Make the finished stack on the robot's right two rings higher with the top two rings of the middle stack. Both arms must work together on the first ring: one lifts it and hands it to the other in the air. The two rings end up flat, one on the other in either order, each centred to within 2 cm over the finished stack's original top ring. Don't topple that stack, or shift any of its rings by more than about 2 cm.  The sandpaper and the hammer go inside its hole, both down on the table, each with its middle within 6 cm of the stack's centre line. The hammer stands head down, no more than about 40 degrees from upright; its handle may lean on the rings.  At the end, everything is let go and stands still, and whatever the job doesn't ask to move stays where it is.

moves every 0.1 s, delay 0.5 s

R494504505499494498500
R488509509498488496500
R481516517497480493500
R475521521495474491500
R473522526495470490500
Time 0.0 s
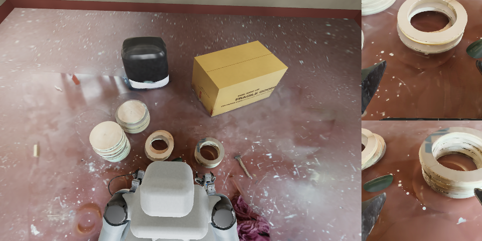C559 R547843347490558581599502511102e570767202 L441844348514559580599499483102e412767206

R471522527496469489500
R472523527496469489500
R471524526495469489500
R475523527495469489500
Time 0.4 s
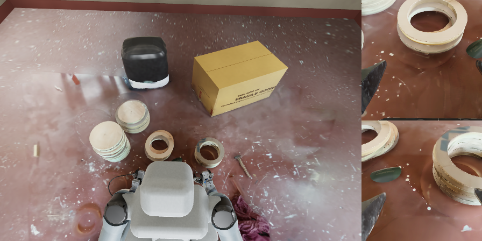C559 R539849352475564573593496536102e582772214 L441844348514559580599499483102e412767206

R475522527496469489500
R478523526496470489500
R477522524496469489500
R479520523496469489500
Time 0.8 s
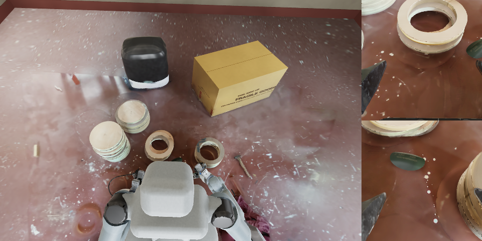C559 R526859361456574552566488574102e597780241 L441844348514559580599499483102e412767206

R480519522495469490500
R480523524495471490500
R479527526496473490500
R476536525497476491484
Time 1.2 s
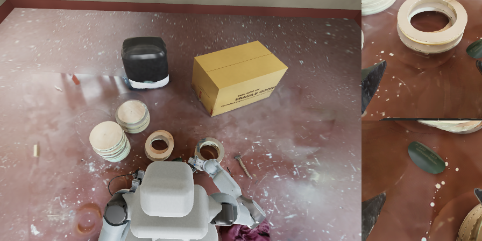C559 R517867367451582528532487594102e601783270 L441844348514559580599499483102e412767206

R476544526497479492484
R486539517496484493481
R496530511497488494490
R505517505498494496495
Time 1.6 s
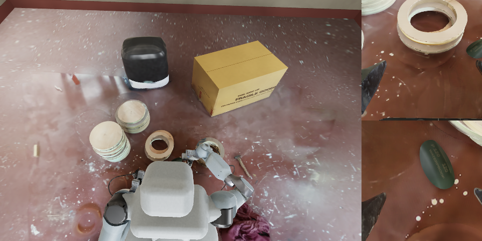C559 R506878375458591498482494598102e587784303 L441844348514559580599499483102e412767206

R503506501
R503501500
hold
hold
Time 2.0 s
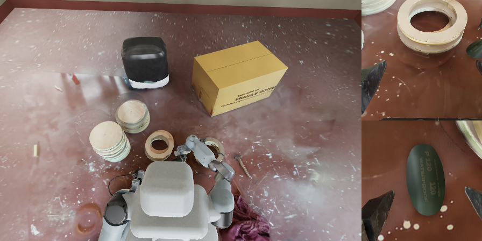C559 R499892383467593485458500591081e568783321 L441844348514559580599499483102e412767206

R500503498
R500505497500499500500
R500507496500498500500
R499505496
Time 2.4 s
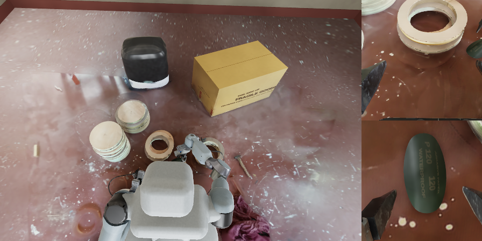C559 R500893383469594484457501590080e564782324 L441844348514559580599499483102e412767206

R500506498
R500507499
R500507499
R499507499
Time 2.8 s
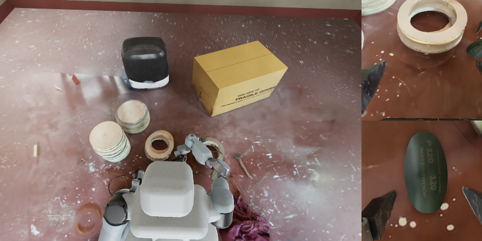C559 R500894382469594484456501590080e564782324 L441844348514559580599499483102e412767206

R499508499
R500507500e497497504
R500506500e499496505
R501504501
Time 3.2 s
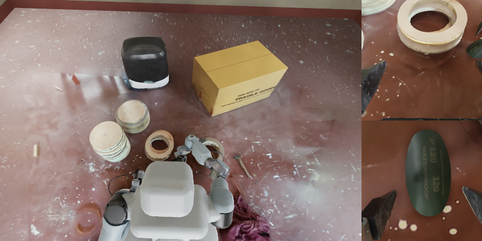C559 R500896382469594483455501589080e562782324 L441844348514559580599499483102e412767206

R500504500
R499504500
R499504500
R499504500
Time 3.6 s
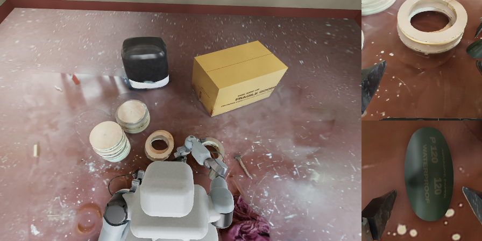C559 R500899382469594483456501590080e560782325 L441844348514559580599499483102e412767206

R499504500
R499504500
R500504499
R500506498
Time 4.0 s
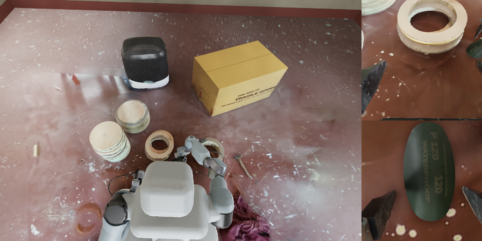C559 R500901382469594483455501589080e559781326 L441844348514559580599499483102e412767206

R500500500
R500500500
R500503500
hold
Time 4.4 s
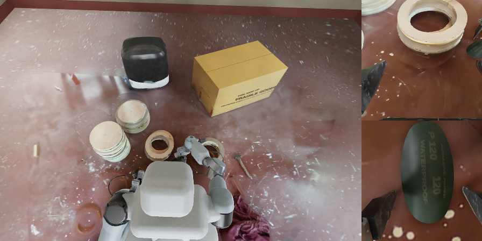C559 R500901382469594483455501589080e558781326 L441844348514559580599499483102e412767206

hold
hold
hold
R502500499501501500460
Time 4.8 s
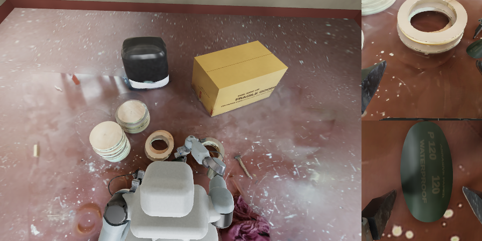C559 R500901382469594483455501589080e558781327 L441844348514559580599499483102e412767206

R503499498501501499460
R503500497500500499460
R500500500
R500500500
hold
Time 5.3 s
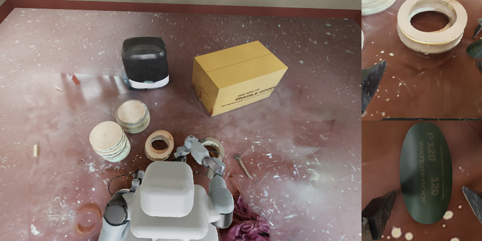C559 R499901383469594484455501589071e558781327 L441844348514559580599499483102e412767206

R500500500500500500514
hold
R500500500500500500496
R500500500500500500490
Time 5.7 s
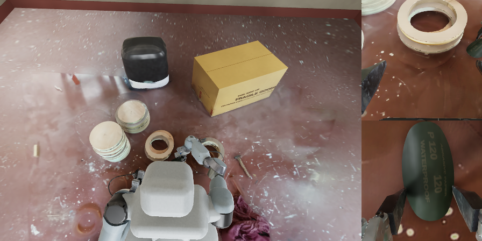C559 R500901383470594484455501589057e559781326 L441844348514559580599499483102e412767206

R500500500500500500491
hold
hold
R503485500500500500460 L499503507
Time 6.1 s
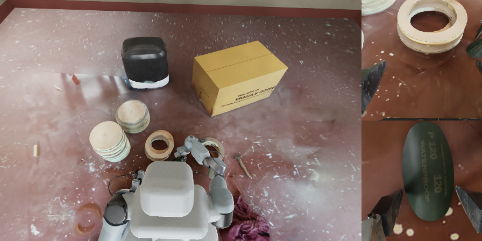C559 R500901383470594484455501590065e559781326 L441844348514559580599499483102e412767206

R506470501500500500460 L498506515498499500500
R521455508501500501460 L496511527496499500494
R534447513501499502460 L496513535497498500494e491531534
R546443518501500501460 L495515543497498500490e489535543
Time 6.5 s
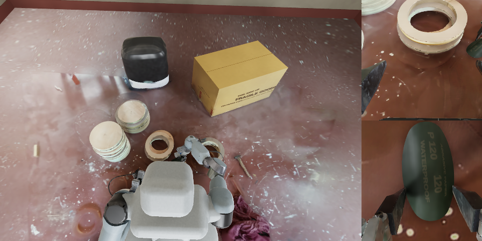C559 R500901383470594484455501590058e561781326 L441844348514559580599499483102e412768207

R546443518 L495519545495498501493
R549449519 L493518549495498501490
R555455520 L494518549495498500493
R554468519506510497490e542474490 L494519548495498500491e494526555
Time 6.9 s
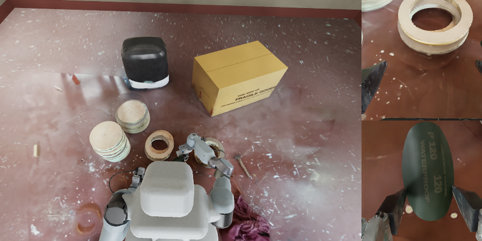C559 R507889383470594483455502589057e571779325 L440847355513562577599498485099e412774213

R549477518510520493490e545478480 L494519548495497500494e492521557
R546488510511525489490 L493520548495498501491
R541492510513527488490 L494520548495498501493
R542496510514528488490 L493520547495498500491
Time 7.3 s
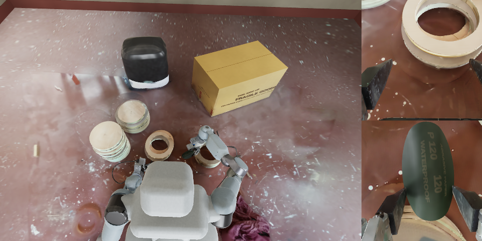C559 R531867389470594483455502589057e590769322 L437855375510568572599498488086e411789234

R544499511514528489490 L494519546495498500494e494505558
R543502510512528489490 L494517539495498500493e487499552
R542503509511527490490 L494514533496499502495
R530502507509519493490 L496511522497499501495
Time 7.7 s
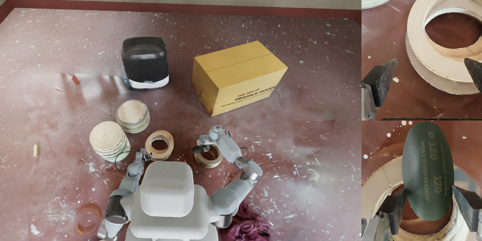C559 R549861396481598504484493599057e603763315 L435862391507573568600498492078e410796252

R519506500506517498490e453561462 L498508515e493496523
R511506496502510501490 L499505507e491496513
R502501499500504502490 L498502503
R502499500
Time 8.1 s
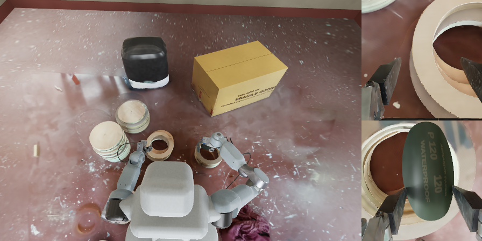C559 R569861403506596526520473594057e607767304 L433868407505577564600497495070e409798272

hold
hold
hold
hold
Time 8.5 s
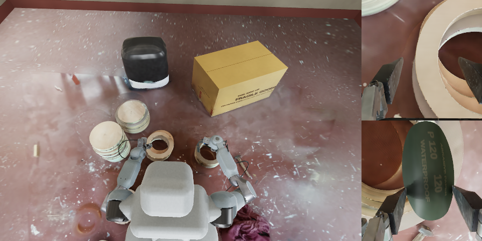C559 R576862404515594531534466587056e595784294 L433871412505578562600498495066e408797280

hold
R499515500 L499506505499500500500
R499529500 L499513510
R498548497e471521493 L499519512
R499558497e464523493 L499523511e496496519
R498559494 L499521505e493495515
R501553494 L498518501
R502537497 L500514499
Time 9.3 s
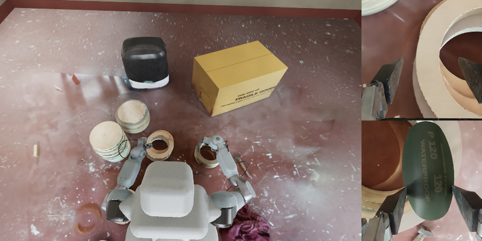C559 R576867405515594532535465587056e591787293 L432873415504579562600498496066e408797283

R500525498e482507501 L501510499
R501510501500500500514e488505500 L501505500500500500460
R498504500500500500513 L502502500500500500460e496498503
R500501500500499500511 L502500500500500500460e495497503
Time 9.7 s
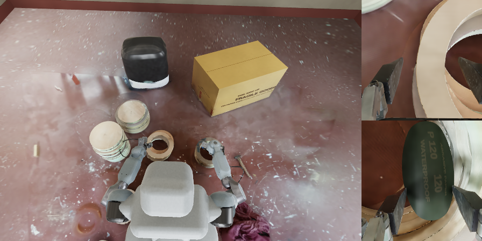C559 R576888404515594532535465587056e581793293 L432881418504579562600498496066e407796288

L500499500500500501463
L500500500500500501464
L500500500500500500464
hold
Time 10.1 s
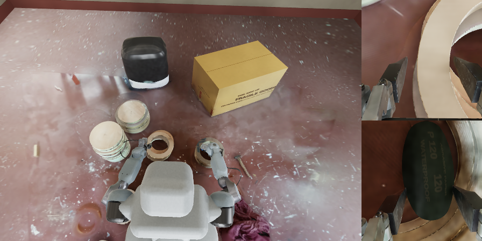C559 R576894404515594531535466587061e576795294 L432883417504579561600498496046e407796289

hold
hold
hold
hold
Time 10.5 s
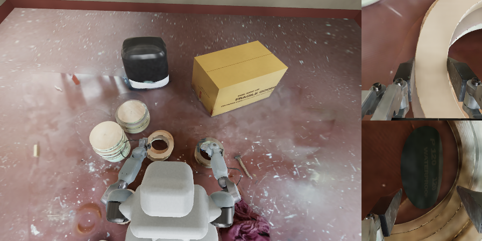C559 R576894404515594531535466587068e576795293 L432883417504579562600498496036e406795289

R499487499502502503500 L500489500
R497474498503505506500 L500478500
R496454498505508511500 L501461503
R493441498507510515500 L503452504e481491498
R492432498508511516500e498507470 L526453505502505500490e483491505
R488432498508511516500e488510473 L550458504502511501490
R473447505510514521500 L575473503502515498490
R464463511511517525500 L575486504502515499490e502494527
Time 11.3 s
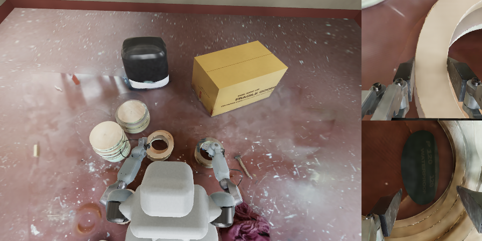C559 R574887403510594533540466585068e578795289 L431879416503580560600498496036e405795289

R454479513510517527500 L577496501500515500490e508495531
R452484515510518526500e439514487 L577497502501515500490
R453488514509517525500e441510487 L572497502501514500490
R455489512509515524500 L567498501500513500490
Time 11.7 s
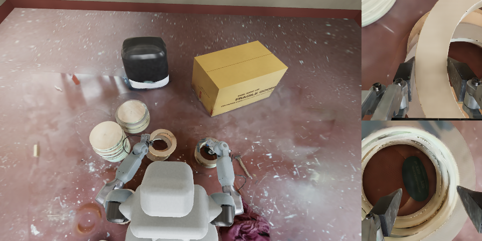C559 R569863403494590542559469574068e576797279 L443864417508579560599498488036e400792291

R470492509507511516500 L549498502500510500490e509491528
R479495505504507511500e487500492 L534497502501507500490e503490524
R492497503502504506500e504500495 L514498503501503500490
R498503499 L506498502
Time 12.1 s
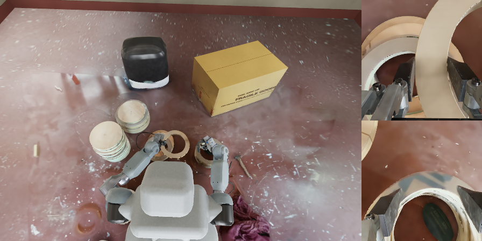C559 R547851411473574562585488551068e556803274 L476862416522579557594498466036e405790303

R498503498 L502498502
R499502498 L503497501
R499502498 L503497501
R499501498 L503498501
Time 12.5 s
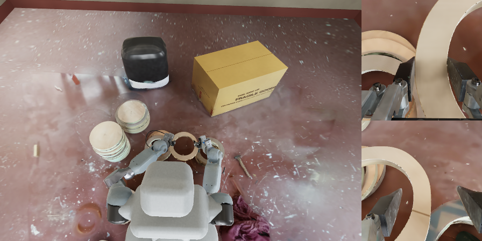C559 R539848415469563571592500540068e544804271 L490862416528579554590498457036e408788311

R499501499 L502498501
L502499500
hold
hold
hold
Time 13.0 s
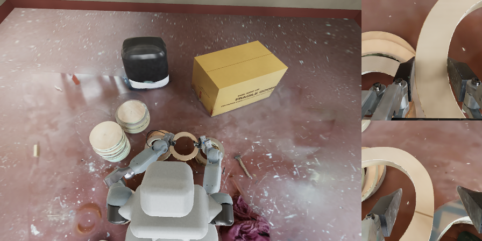C559 R538848415469563571592500540068e545804270 L490862416528579554590498457036e409788311

hold
hold
R497513504
R494526508
R493531508e515500507
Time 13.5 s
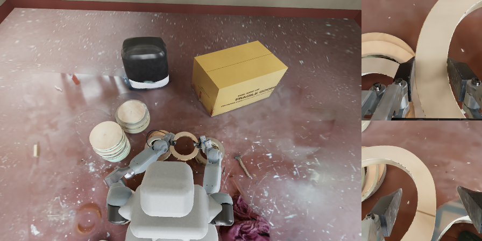C559 R538849415469563571592501540068e545804271 L490862416528579555590498457036e409788311

R495530506e523499506
R500524501
R498516500
R500506502500499499460e512499502
R501501502500499500460e512499502
R502499501500499499460
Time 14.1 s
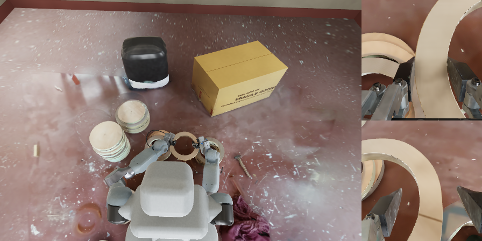C559 R536858417469563571592501539068e547804272 L490862416528579555590498457036e409788311

R500499500500500500462
R501500500500500500467
R501500500500500500467
R501500500500500500467
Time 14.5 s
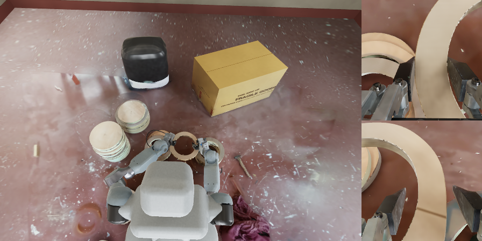C559 R536863417469564570592501540049e551804273 L490862416528579555590498457036e409788311

hold
hold
hold
hold
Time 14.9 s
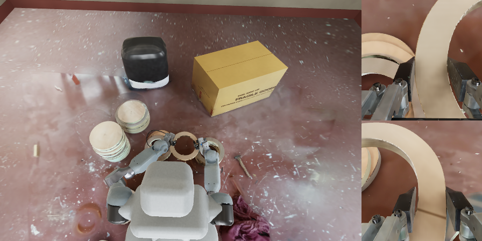C559 R536863417468564570591501540034e552804273 L491862416528579555590497457036e409788311

L499500501500500501530
L499500501500500501530
L499500501500500500527
R500499501501500500471 L499500501500500500510
R499498501501500500471
R499498501501500500471
R499498501
R499498501
R499498501 L500486499
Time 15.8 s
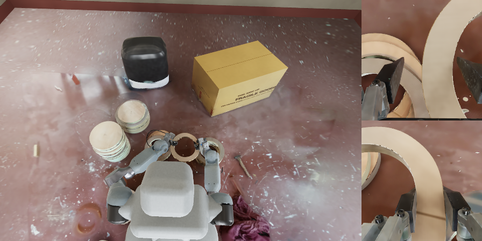C559 R536864417468564570591501541030e553804273 L491862417528579555590498457065e409788311

L500471499
Re515498500 L491459488503500498500
Re520498500 L479458474505501499500
R512503496499500499490 L468475454504500498500e445481466
R522503494499502500490 L465484446505499497500e441474460
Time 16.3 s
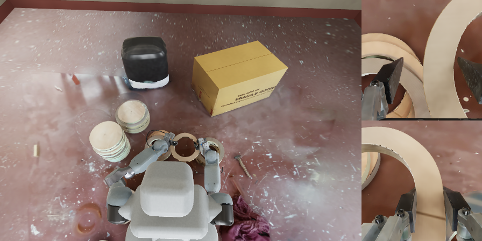C559 R536864417469564570591500541030e554803272 L490861416527580554590498457065e406787311

R544503492499506500490 L460493440505499498500
R556502491500507500490e534494487 L463494438504500497500
R563502490500508500490e539492486 L461494440504500497500
R566504488500507498490 L460493442505499497500
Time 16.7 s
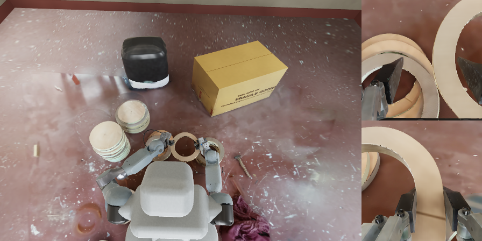C559 R537863417468563570591501541030e558803271 L480846409528576559591498459065e392781305

R563504488500507500490 L460494441505499497500
R566503488500508500490 L461495439504499497500
R563502490500508500490 L462496443503499498500
R557502491500507500490e524491494 L465497445502500498500
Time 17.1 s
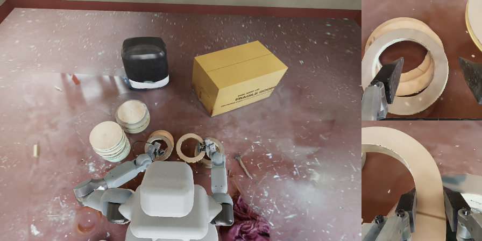C559 R557864413474564572594501533030e565802268 L461843388528570565592499461065e371766289

R541501494500505500490e520492496 L475499459501500498500
R530501495500504499490 L485502470
R513500499 L496501485
R507499500 L500501493
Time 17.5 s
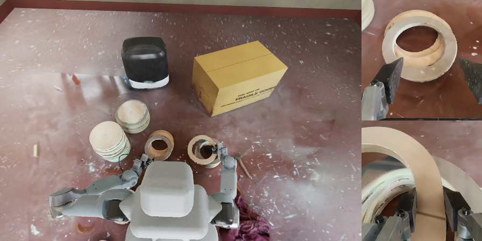C559 R581865408481564574597500524030e573799264 L443840368529563572593499464065e358745276

R504498502 L502500497
R504498502 L502500497
R504498502 L502500497
R504497502 L503500497
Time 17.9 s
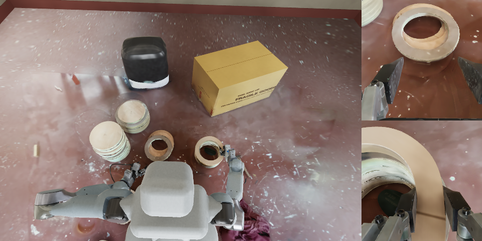C559 R592866406485564575598500519030e577798262 L435839357529562573593498464065e354732274

R501499501 L502500498
hold
hold
hold
hold
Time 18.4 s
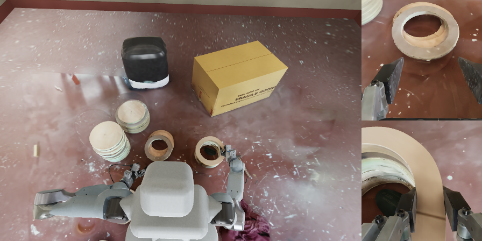C559 R593866406486564575598500519030e578798262 L435839356530562573593498464065e354731274

hold
hold
R500504504498500502490
R500509508495499504490
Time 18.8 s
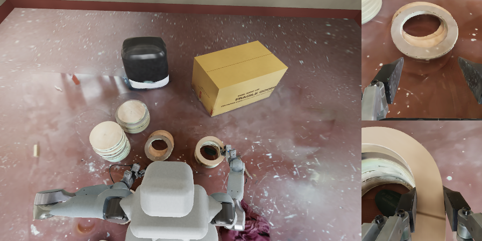C559 R593866406486564576598500519030e578797263 L436839356530562573593498464065e354731274

R501510508495500503490
R501509506496501502490
R499510501497500501490
R499509500
R500506499499500500526
R500502500500500500526
R499500500500500500523
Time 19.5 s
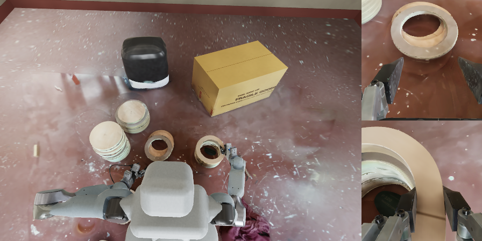C559 R593869409483567572598504519030e580797267 L436839356530562573593498464065e354731274

R500501499499500500508
R500502499
R500503498
R500503498
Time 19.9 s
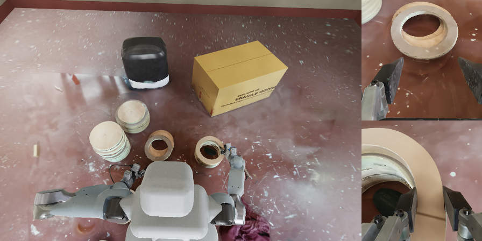C559 R593871409483568572598505519039e580797269 L436839356530562573593498464065e354731274

R500502498
R500502498
hold
hold
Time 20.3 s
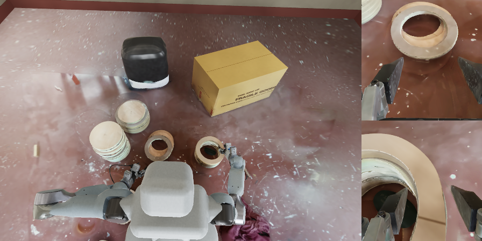C559 R593870409482567572598505519054e580797269 L436839356530562573593498464065e354731274

hold
R500486499
R500471499
R480462504502499500500
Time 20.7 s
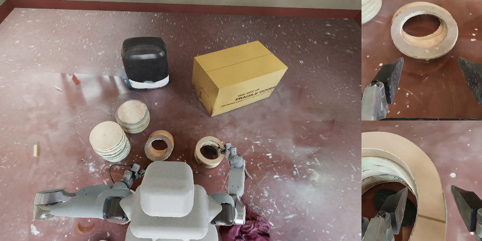C559 R593871409482568571598505519055e580797268 L436839356530562573593498464065e354731274

R459464507503497500500
R435480507503495500500
R428491507502494499500
R422498505501494500500
R424497507502494500500e483505503
R424496508503494500500e486504506
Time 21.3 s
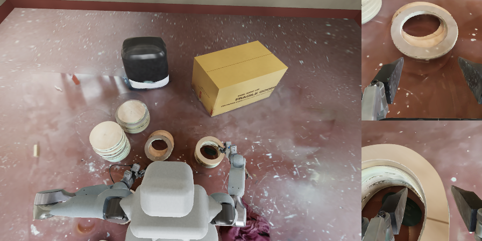C559 R586860409481568571598506520055e578798266 L436839356530562573593498464065e354731274

R425497507502494500500
R423497506502494500500
R424497507502494500500
R425502507501494500500e486502518
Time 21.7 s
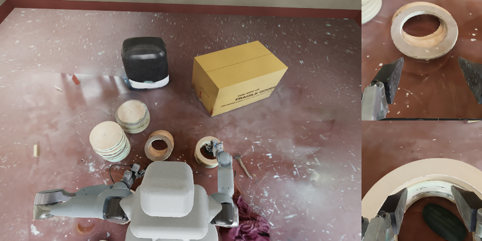C559 R557859412477567571596504527055e569801266 L436839356530562573593498464065e354731274

R426507506501494500500e490501522
R429517505501494499505
R429524506502495501505
R435530506501496501509
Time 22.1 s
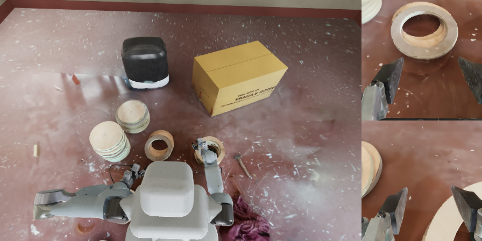C559 R531858414473565571594502534055e562802269 L436839356530562573593498464065e354731274

R443534504501496500506e483497529
R458526504501497499506e495495528
R472520503
R486508504
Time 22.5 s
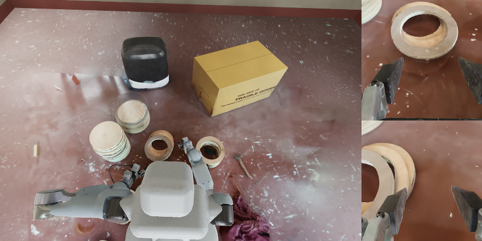C559 R503863417468565569591501541057e555803277 L436839356530562573593498464065e354731274

R493500502e501499505
R500497503e505499503
R501497503
R500496503
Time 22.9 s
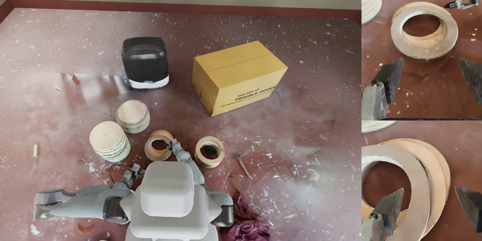C559 R482875419465564568589500545065e548802286 L436839356530562573593498464065e354731274

R500497503
R500498502
R501498502
R501499501
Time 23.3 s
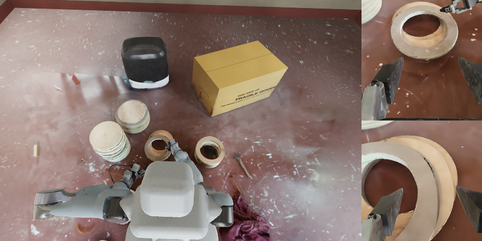C559 R480876419465565568589500545065e547802288 L436839356530562573593498464065e354731274

hold
hold
hold
R495510506
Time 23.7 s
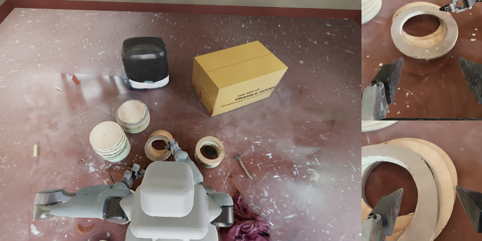C559 R480876419465564568589500545065e547802289 L436839356530562573593498464065e354731274

R491521513
R491529510e493492527
R495532505e497492526
R500526500
R501519498
R498509498499499500460
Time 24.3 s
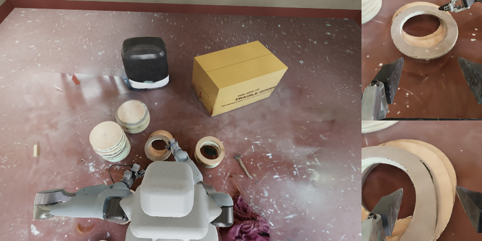C559 R479877422465563569589500545065e547801291 L436839356530562573593498464065e354731274

R499504499499499500460
R499501499500500500460
R499501499500500500464
R500501499500500500469
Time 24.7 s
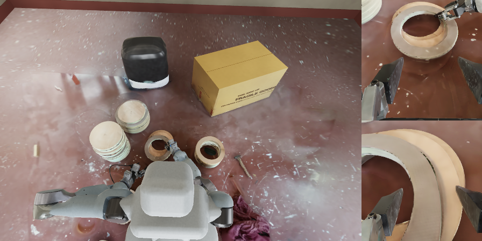C559 R478888424465564569589500545065e544799299 L436839356530562573593498464065e354731274

R500501499500500500469
R500501499500500500469
hold
hold
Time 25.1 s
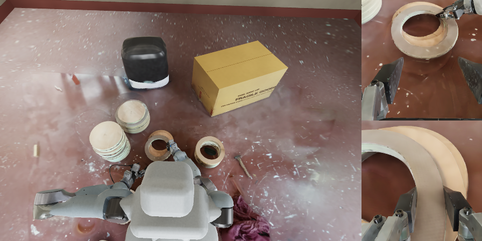C559 R477888424465564569589501545032e544798300 L436839356530562573593498464065e354731274

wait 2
R500490499
R501479499
R512467498500502500490
R522461498501505501490e533503485
R537454494501508501490e542503479
R543449490501508500490
R547449488502509502490
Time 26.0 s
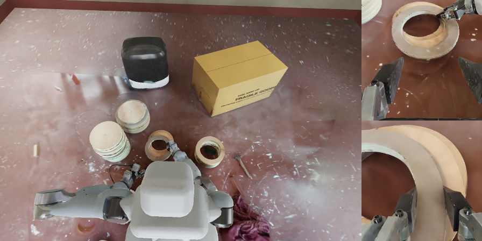C559 R478886423465565568589500545032e548799297 L436839356530562573593498464065e354731274

R553453489502510502490
R562466487501512501490e536495471
R564474486501514501490e534493473
R566485485501514500490
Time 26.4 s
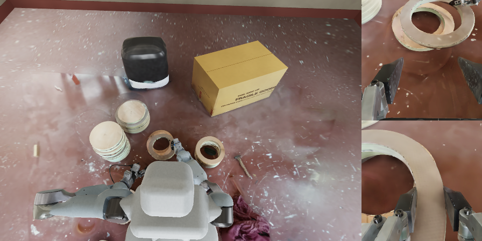C559 R493872419473565571593500536032e560800289 L436839356530562573593498464065e354731274

R566492484501513501490
R569497484501513501490
R571497485501514500490
R569497485501514500490
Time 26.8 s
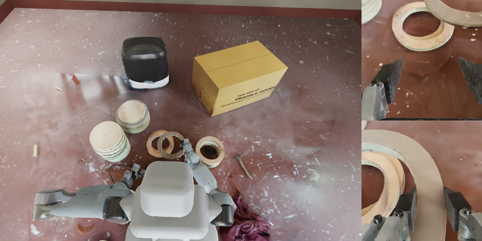C559 R518859413485564575598500519032e572799275 L436839356530562573593498464065e354731274

R569497485501514500490e520488479
R571498485501514500490e521487481
R571498486501514500490
R565498487501513500490
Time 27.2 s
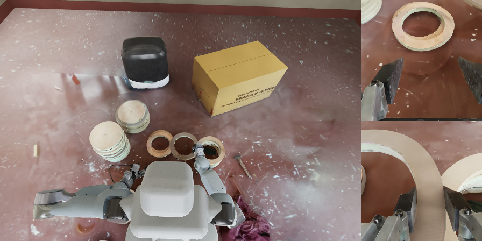C559 R546859406500564576600500500032e580796263 L436839356530562573593498464065e354731274

R562497487501512500490
R546498491501509500490
R532498495501506500490
R514497499
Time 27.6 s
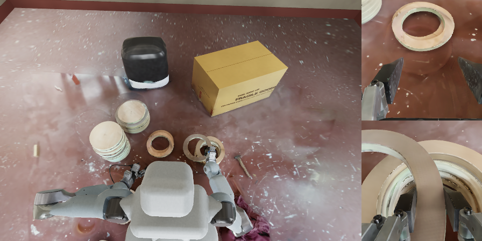C559 R570860399513564575599500483032e586793255 L436839356530562573593498464065e354731274

R506496502
R501495503
R500495503
R500495504
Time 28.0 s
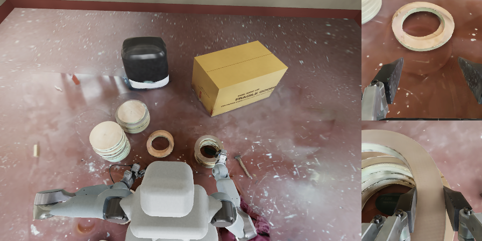C559 R592861393524564573595500468032e588790250 L436839356530562573593498464065e354731274

R500495504
R500496503
R500497502
R500498501
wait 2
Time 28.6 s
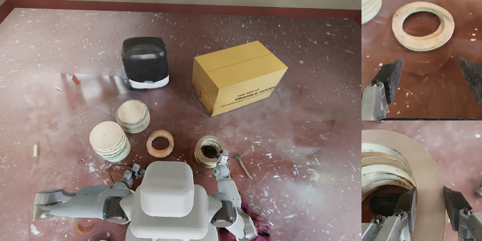C559 R594860392525564573595500467032e589790249 L436839356530562573593498464065e354731274

hold
hold
R501509502
R502518503
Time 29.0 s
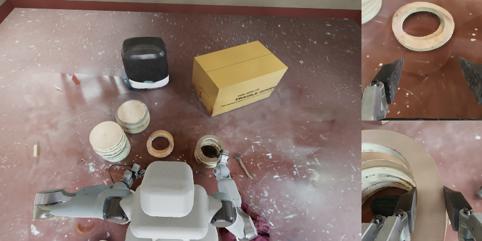C559 R594859393525564573595501467032e589790249 L436839356530562573593498464065e354731274

R501520500
R498516498
R498508499499500500524
R498504499499500500524
R498502499499500500522
R498504497499500500507
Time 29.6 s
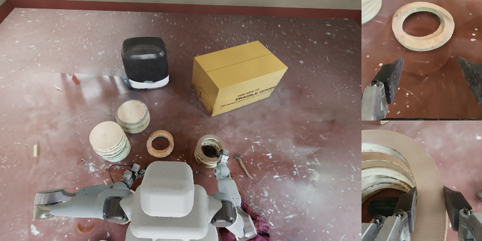C559 R595864394525563573595501467032e588791251 L436839356530562573593498464065e354731274

R498504497
R498505496
R498504497
R499504497
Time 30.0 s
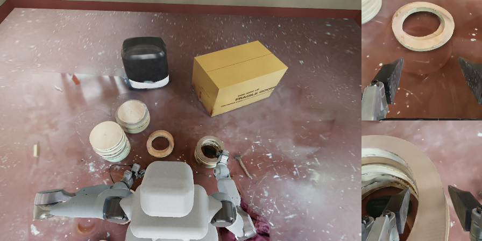C559 R595864395525563573594501467051e588791251 L436839356530562573593498464065e354731274

R499503498
R500502499
hold
hold
hold
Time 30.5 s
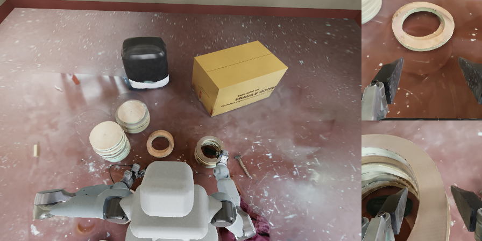C559 R594865394525564573594501467054e588791251 L436839356530562573593498464065e354731274

hold
R500485500
R500471500
R517463493493499502500
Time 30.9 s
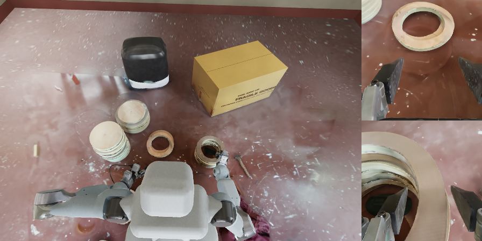C559 R594865394525564573594501467054e588791251 L436839356530562573593498464065e354731274

R532465483485498505500
R553473477478498506500
R560487472474498507500e592415536
R568502471478491502500
R568518466482485501500e561407531
R564534463488481499500e534434520
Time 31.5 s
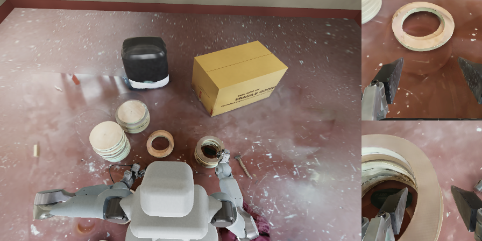C559 R596858390521572566595501469054e594786251 L436839356530562573593498464065e354731274

R560539467495478498500
R554545466497477499500
R556544468498477499500
R547545476499480499492
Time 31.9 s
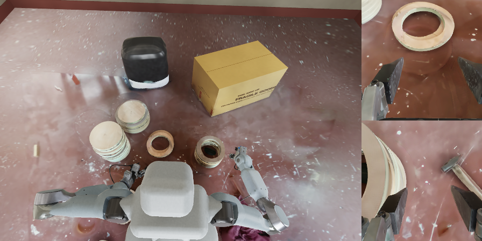C559 R616856379507590543598503479054e620760259 L436839356530562573593498464065e354731274

R537548482499482499492
R519540493499487500484
R512530498500493499488
R506512504501497499492
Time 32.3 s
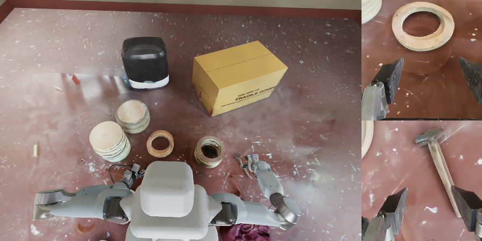C559 R636872365494593536599502513054e627747265 L436839356530562573593498464065e354731274

R503503501
R502498504
R501499502
hold
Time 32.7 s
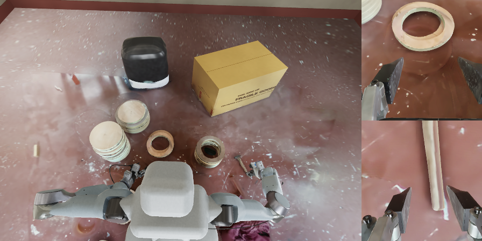C559 R646891358486594531593501537039e623757273 L436839356530562573593498464065e354731274

R499499501
R499499501
hold
hold
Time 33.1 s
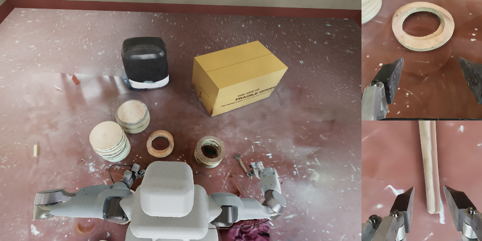C559 R647892358487594531593501537037e621760275 L436839356530562573593498464065e354731274

hold
R502502501502499501500
R503505502504498502500
R505507501504498502500
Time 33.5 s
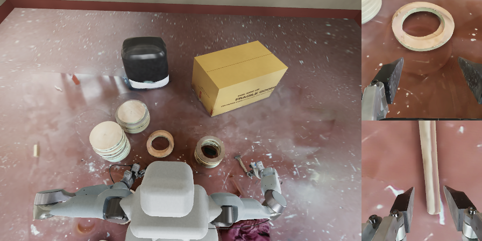C559 R647892358486594531593501538037e621760275 L436839356530562573593498464065e354731274

R504506500
R503506500
R500507501
R499507501
R500507500
R501507500
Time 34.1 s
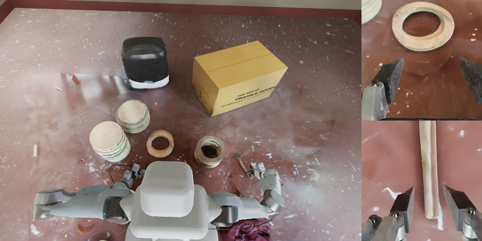C559 R648893359483592536592501540037e619762277 L436839356530562573593498464065e354731274

R500507500
R500507500
R500507500
R500506500
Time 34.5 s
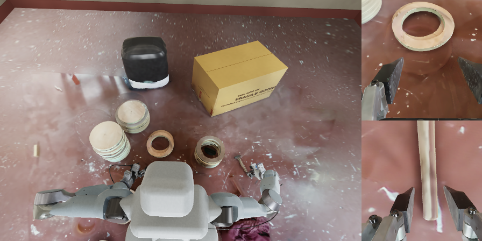C559 R648895359483592536592501540037e618765279 L436839356530562573593498464065e354731274

R500505500
R500504500
R499504500
R499504501
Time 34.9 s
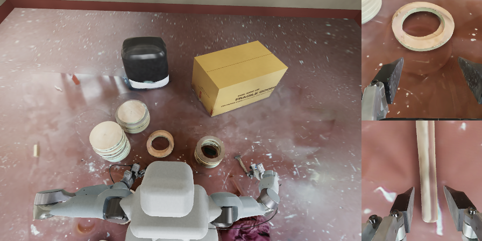C559 R648898359483592536592501540037e616767281 L436839356530562573593498464065e354731274

R499504501
R500503500
R499504499
R498505499
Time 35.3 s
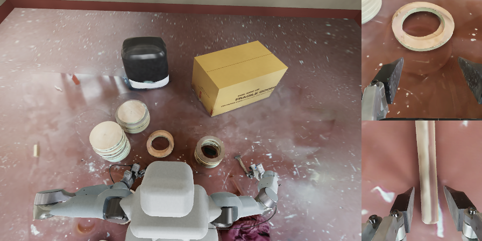C559 R648900359483592536592501540037e615768282 L436839356530562573593498464065e354731274

R500500500
hold
hold
R502501498
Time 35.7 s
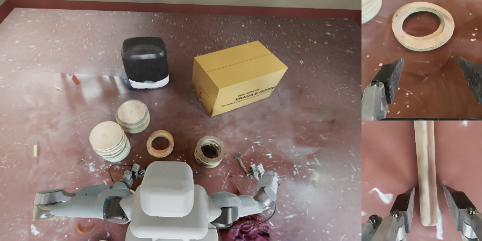C559 R649900360483592536592501540037e614769283 L436839356530562573593498464065e354731274

R502501498
hold
hold
hold
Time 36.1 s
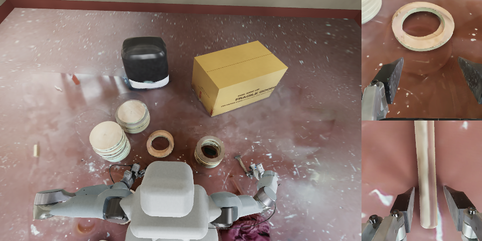C559 R648900360483592536591501541037e614769284 L436839356530562573593498464065e354731274

R500500498500501500494
R500500496500501500494
R500500496500500500488
R501500498500500500488
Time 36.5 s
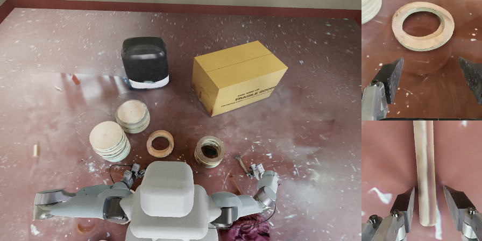C559 R649900360483592536592501540037e614769283 L436839356530562573593498464065e354731274

R501500499500500500488
R501500500500500500488
R500500500500500500489
R501500500501500500489
R501500500501501500494
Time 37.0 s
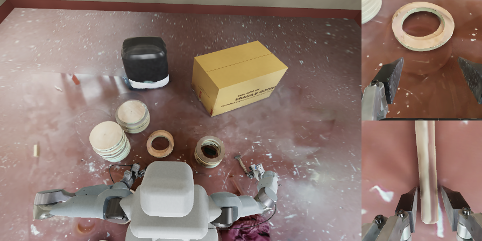C559 R648900359483592536592501540025e615768282 L436839356530562573593498464065e354731274

R501500500500501500494
R500500500500500500494
R500500500500500500504
hold
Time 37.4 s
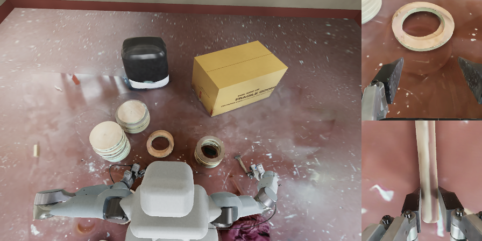C559 R648900359483592535592501540020e615768282 L436839356530562573593498464065e354731274

hold
R499486503
R497473506502500500500
R494454514504499501500
R488446519504498502500
R484443527505498503500
R481445531505499503500
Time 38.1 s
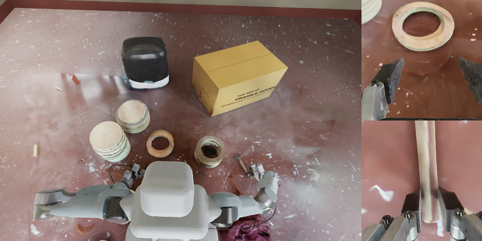C559 R649900358483592536592501539021e616767281 L436839356530562573593498464065e354731274

R482450529504499502500
R485453526503498501500
R488456521502499501500
R489456520503499501500
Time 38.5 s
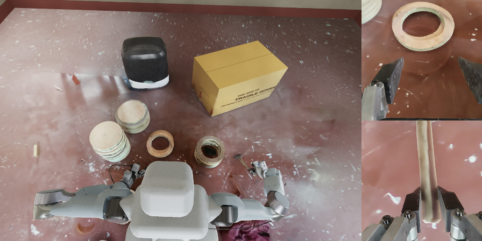C559 R648882363483590539592500539020e623756273 L436839356530562573593498464065e354731274

R491462517503499501500
R493469512e503489495
R495483507e501496496
R497491505
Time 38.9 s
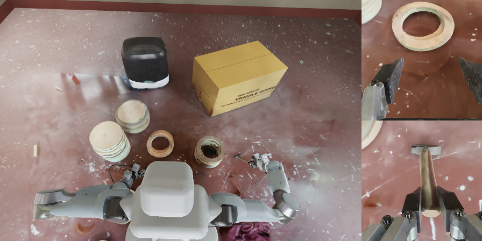C559 R642862373481589542592501540020e628744270 L436839356530562573593498464065e354731274

R498497501
R499497501
R499497502
R499497502
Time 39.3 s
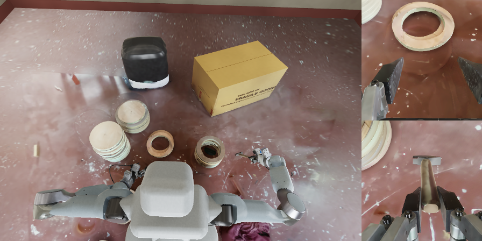C559 R640850378480587544592500540020e630739268 L436839356530562573593498464065e354731274

R499497502
R500498502
hold
hold
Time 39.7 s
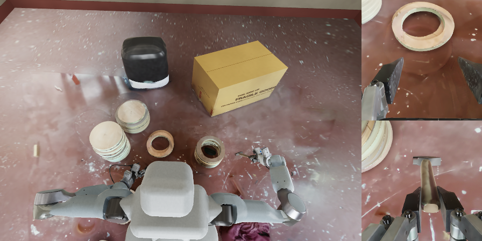C559 R640850378480588544591501540020e630739268 L436839356530562573593498464065e354731274

hold
hold
R495488497502501501490
R491474495504502502490
R480457491507502502490
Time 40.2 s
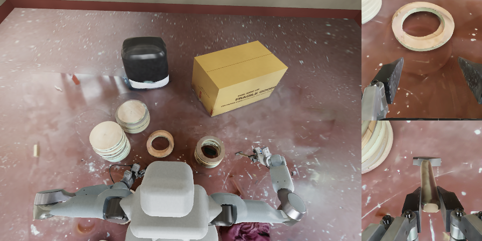C559 R640850378480587544591501540020e631735267 L436839356530562573593498464065e354731274

R469450488508503503490
R451457483506501503490
R440469479504501502490
R429483480502500502490
R425488487
R422494493501499503490
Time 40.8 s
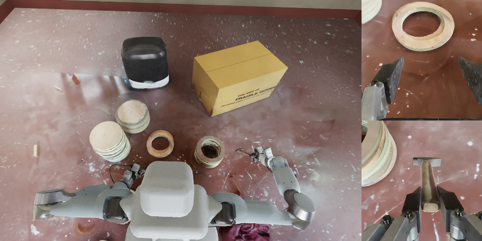C559 R636835378480582554594500535020e632720266 L436839356530562573593498464065e354731274

R424499495
R423501498501500502490e506526500
R422501500502500502490e508541497
R438504506490508502490
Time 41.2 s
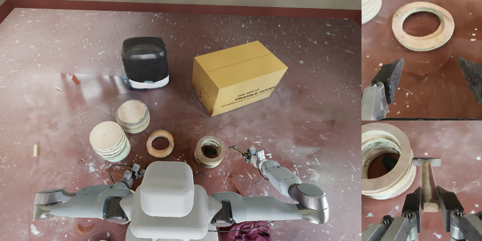C559 R611822374481578560595499532020e630695269 L436839356530562573593498464065e354731274

R455508512478516502490
R468504529476521501490e488606537
R468503539474522501490e481560587
R471514541468522498490e473525622
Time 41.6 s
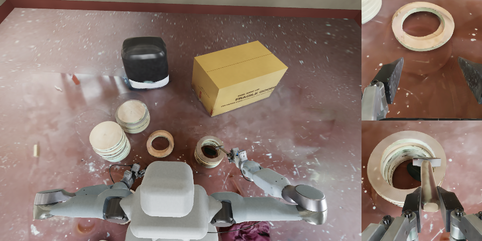C559 R584823374481577561595499531020e631706268 L436839356530562573593498464065e354731274

R470521544461523497490e459521640
R475528547460522495490e447514644
R483530550462520493490e437504637
R495536541477512493490e448501594
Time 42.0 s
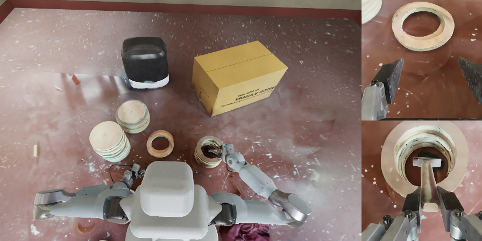C559 R575828377490589544599508507020e630735273 L436839356530562573593498464065e354731274

R509544527492506494490e468505543
R513542503497502496490
R505530495
R501517497
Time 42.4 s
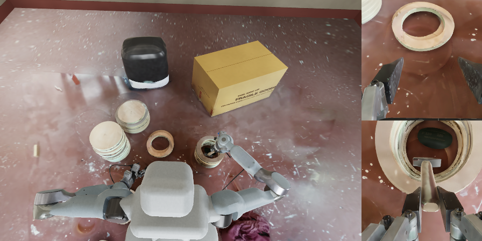C559 R566840384492599512598510481020e623745298 L436839356530562573593498464065e354731274

R500513498
R501508498e499494505
R500504497e500492504
hold
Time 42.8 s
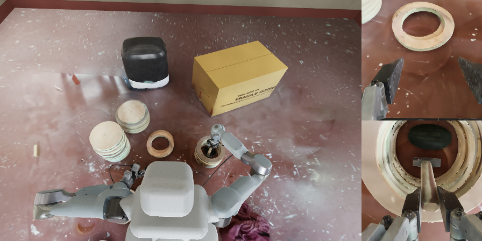C559 R567854393498600499596501473020e610747319 L436839356530562573593498464065e354731274

hold
hold
hold
hold
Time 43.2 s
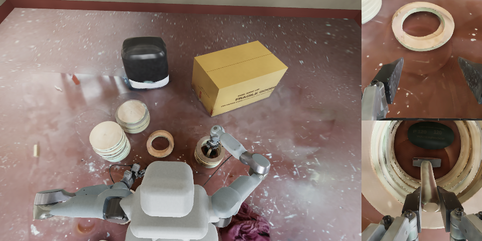C559 R566858393498600498596501473020e609747320 L436839356530562573593498464065e354731274

hold
hold
R500500500500501500540
R500500500500501500540
R501500500500500500533
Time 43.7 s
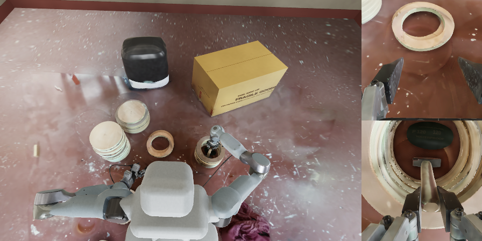C559 R566858393499600498596501473020e609746321 L436839356530562573593498464065e354731274

R501500500500500500514
R500501499
hold
hold
hold
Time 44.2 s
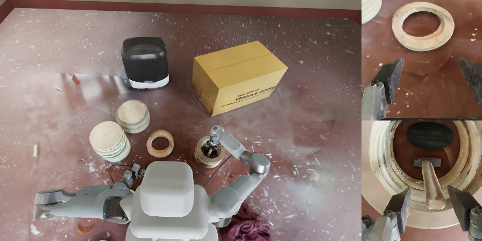C559 R566858393499600498596501473052e609746321 L436839356530562573593498464065e354731274

R500488500
R500475500
R504457502502499500500
R507448501504498500500
R525461497514492499500
R539479492524487498500e543475438
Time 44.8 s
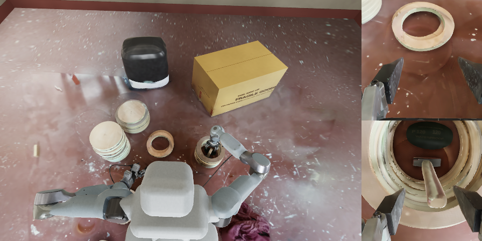C559 R567857392499600498596501472060e611745320 L436839356530562573593498464065e354731274

R545493481524487497500e540474429
R538496478521487497500
R526499482515490498500
R519501486509494499500
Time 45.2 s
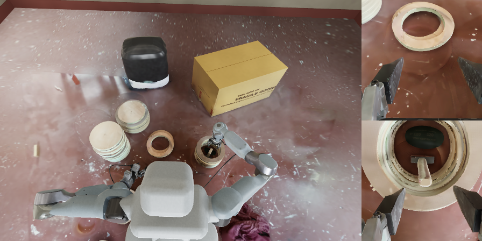C559 R572840394500600509597502477060e618737311 L436839356530562573593498464065e354731274

R505501493504497500500
R502501496
R498501499
hold
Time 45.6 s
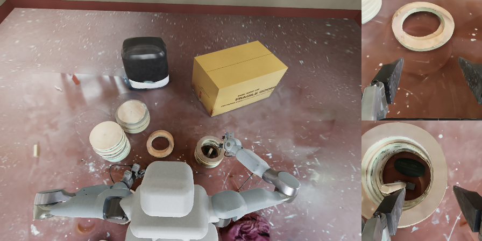C559 R588836390502593537600501493060e629730290 L436839356530562573593498464065e354731274

hold
hold
hold
hold
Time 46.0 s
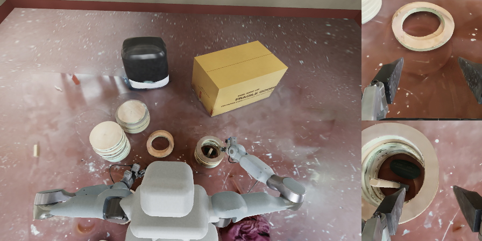C559 R591836388500590543600501497060e631727283 L436839356530562573593498464065e354731274

hold
hold
hold
hold
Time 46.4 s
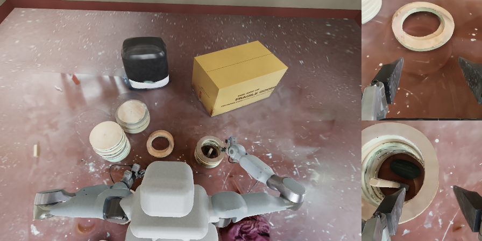C559 R591836387501590543600501497060e631727283 L436839356530562573593498464065e354731274

hold
hold
hold
hold
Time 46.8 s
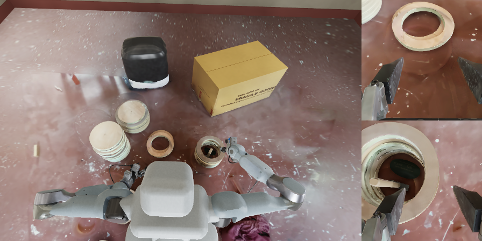C559 R591836387500590543600501497060e631727283 L436839356530562573593498464065e354731274

done
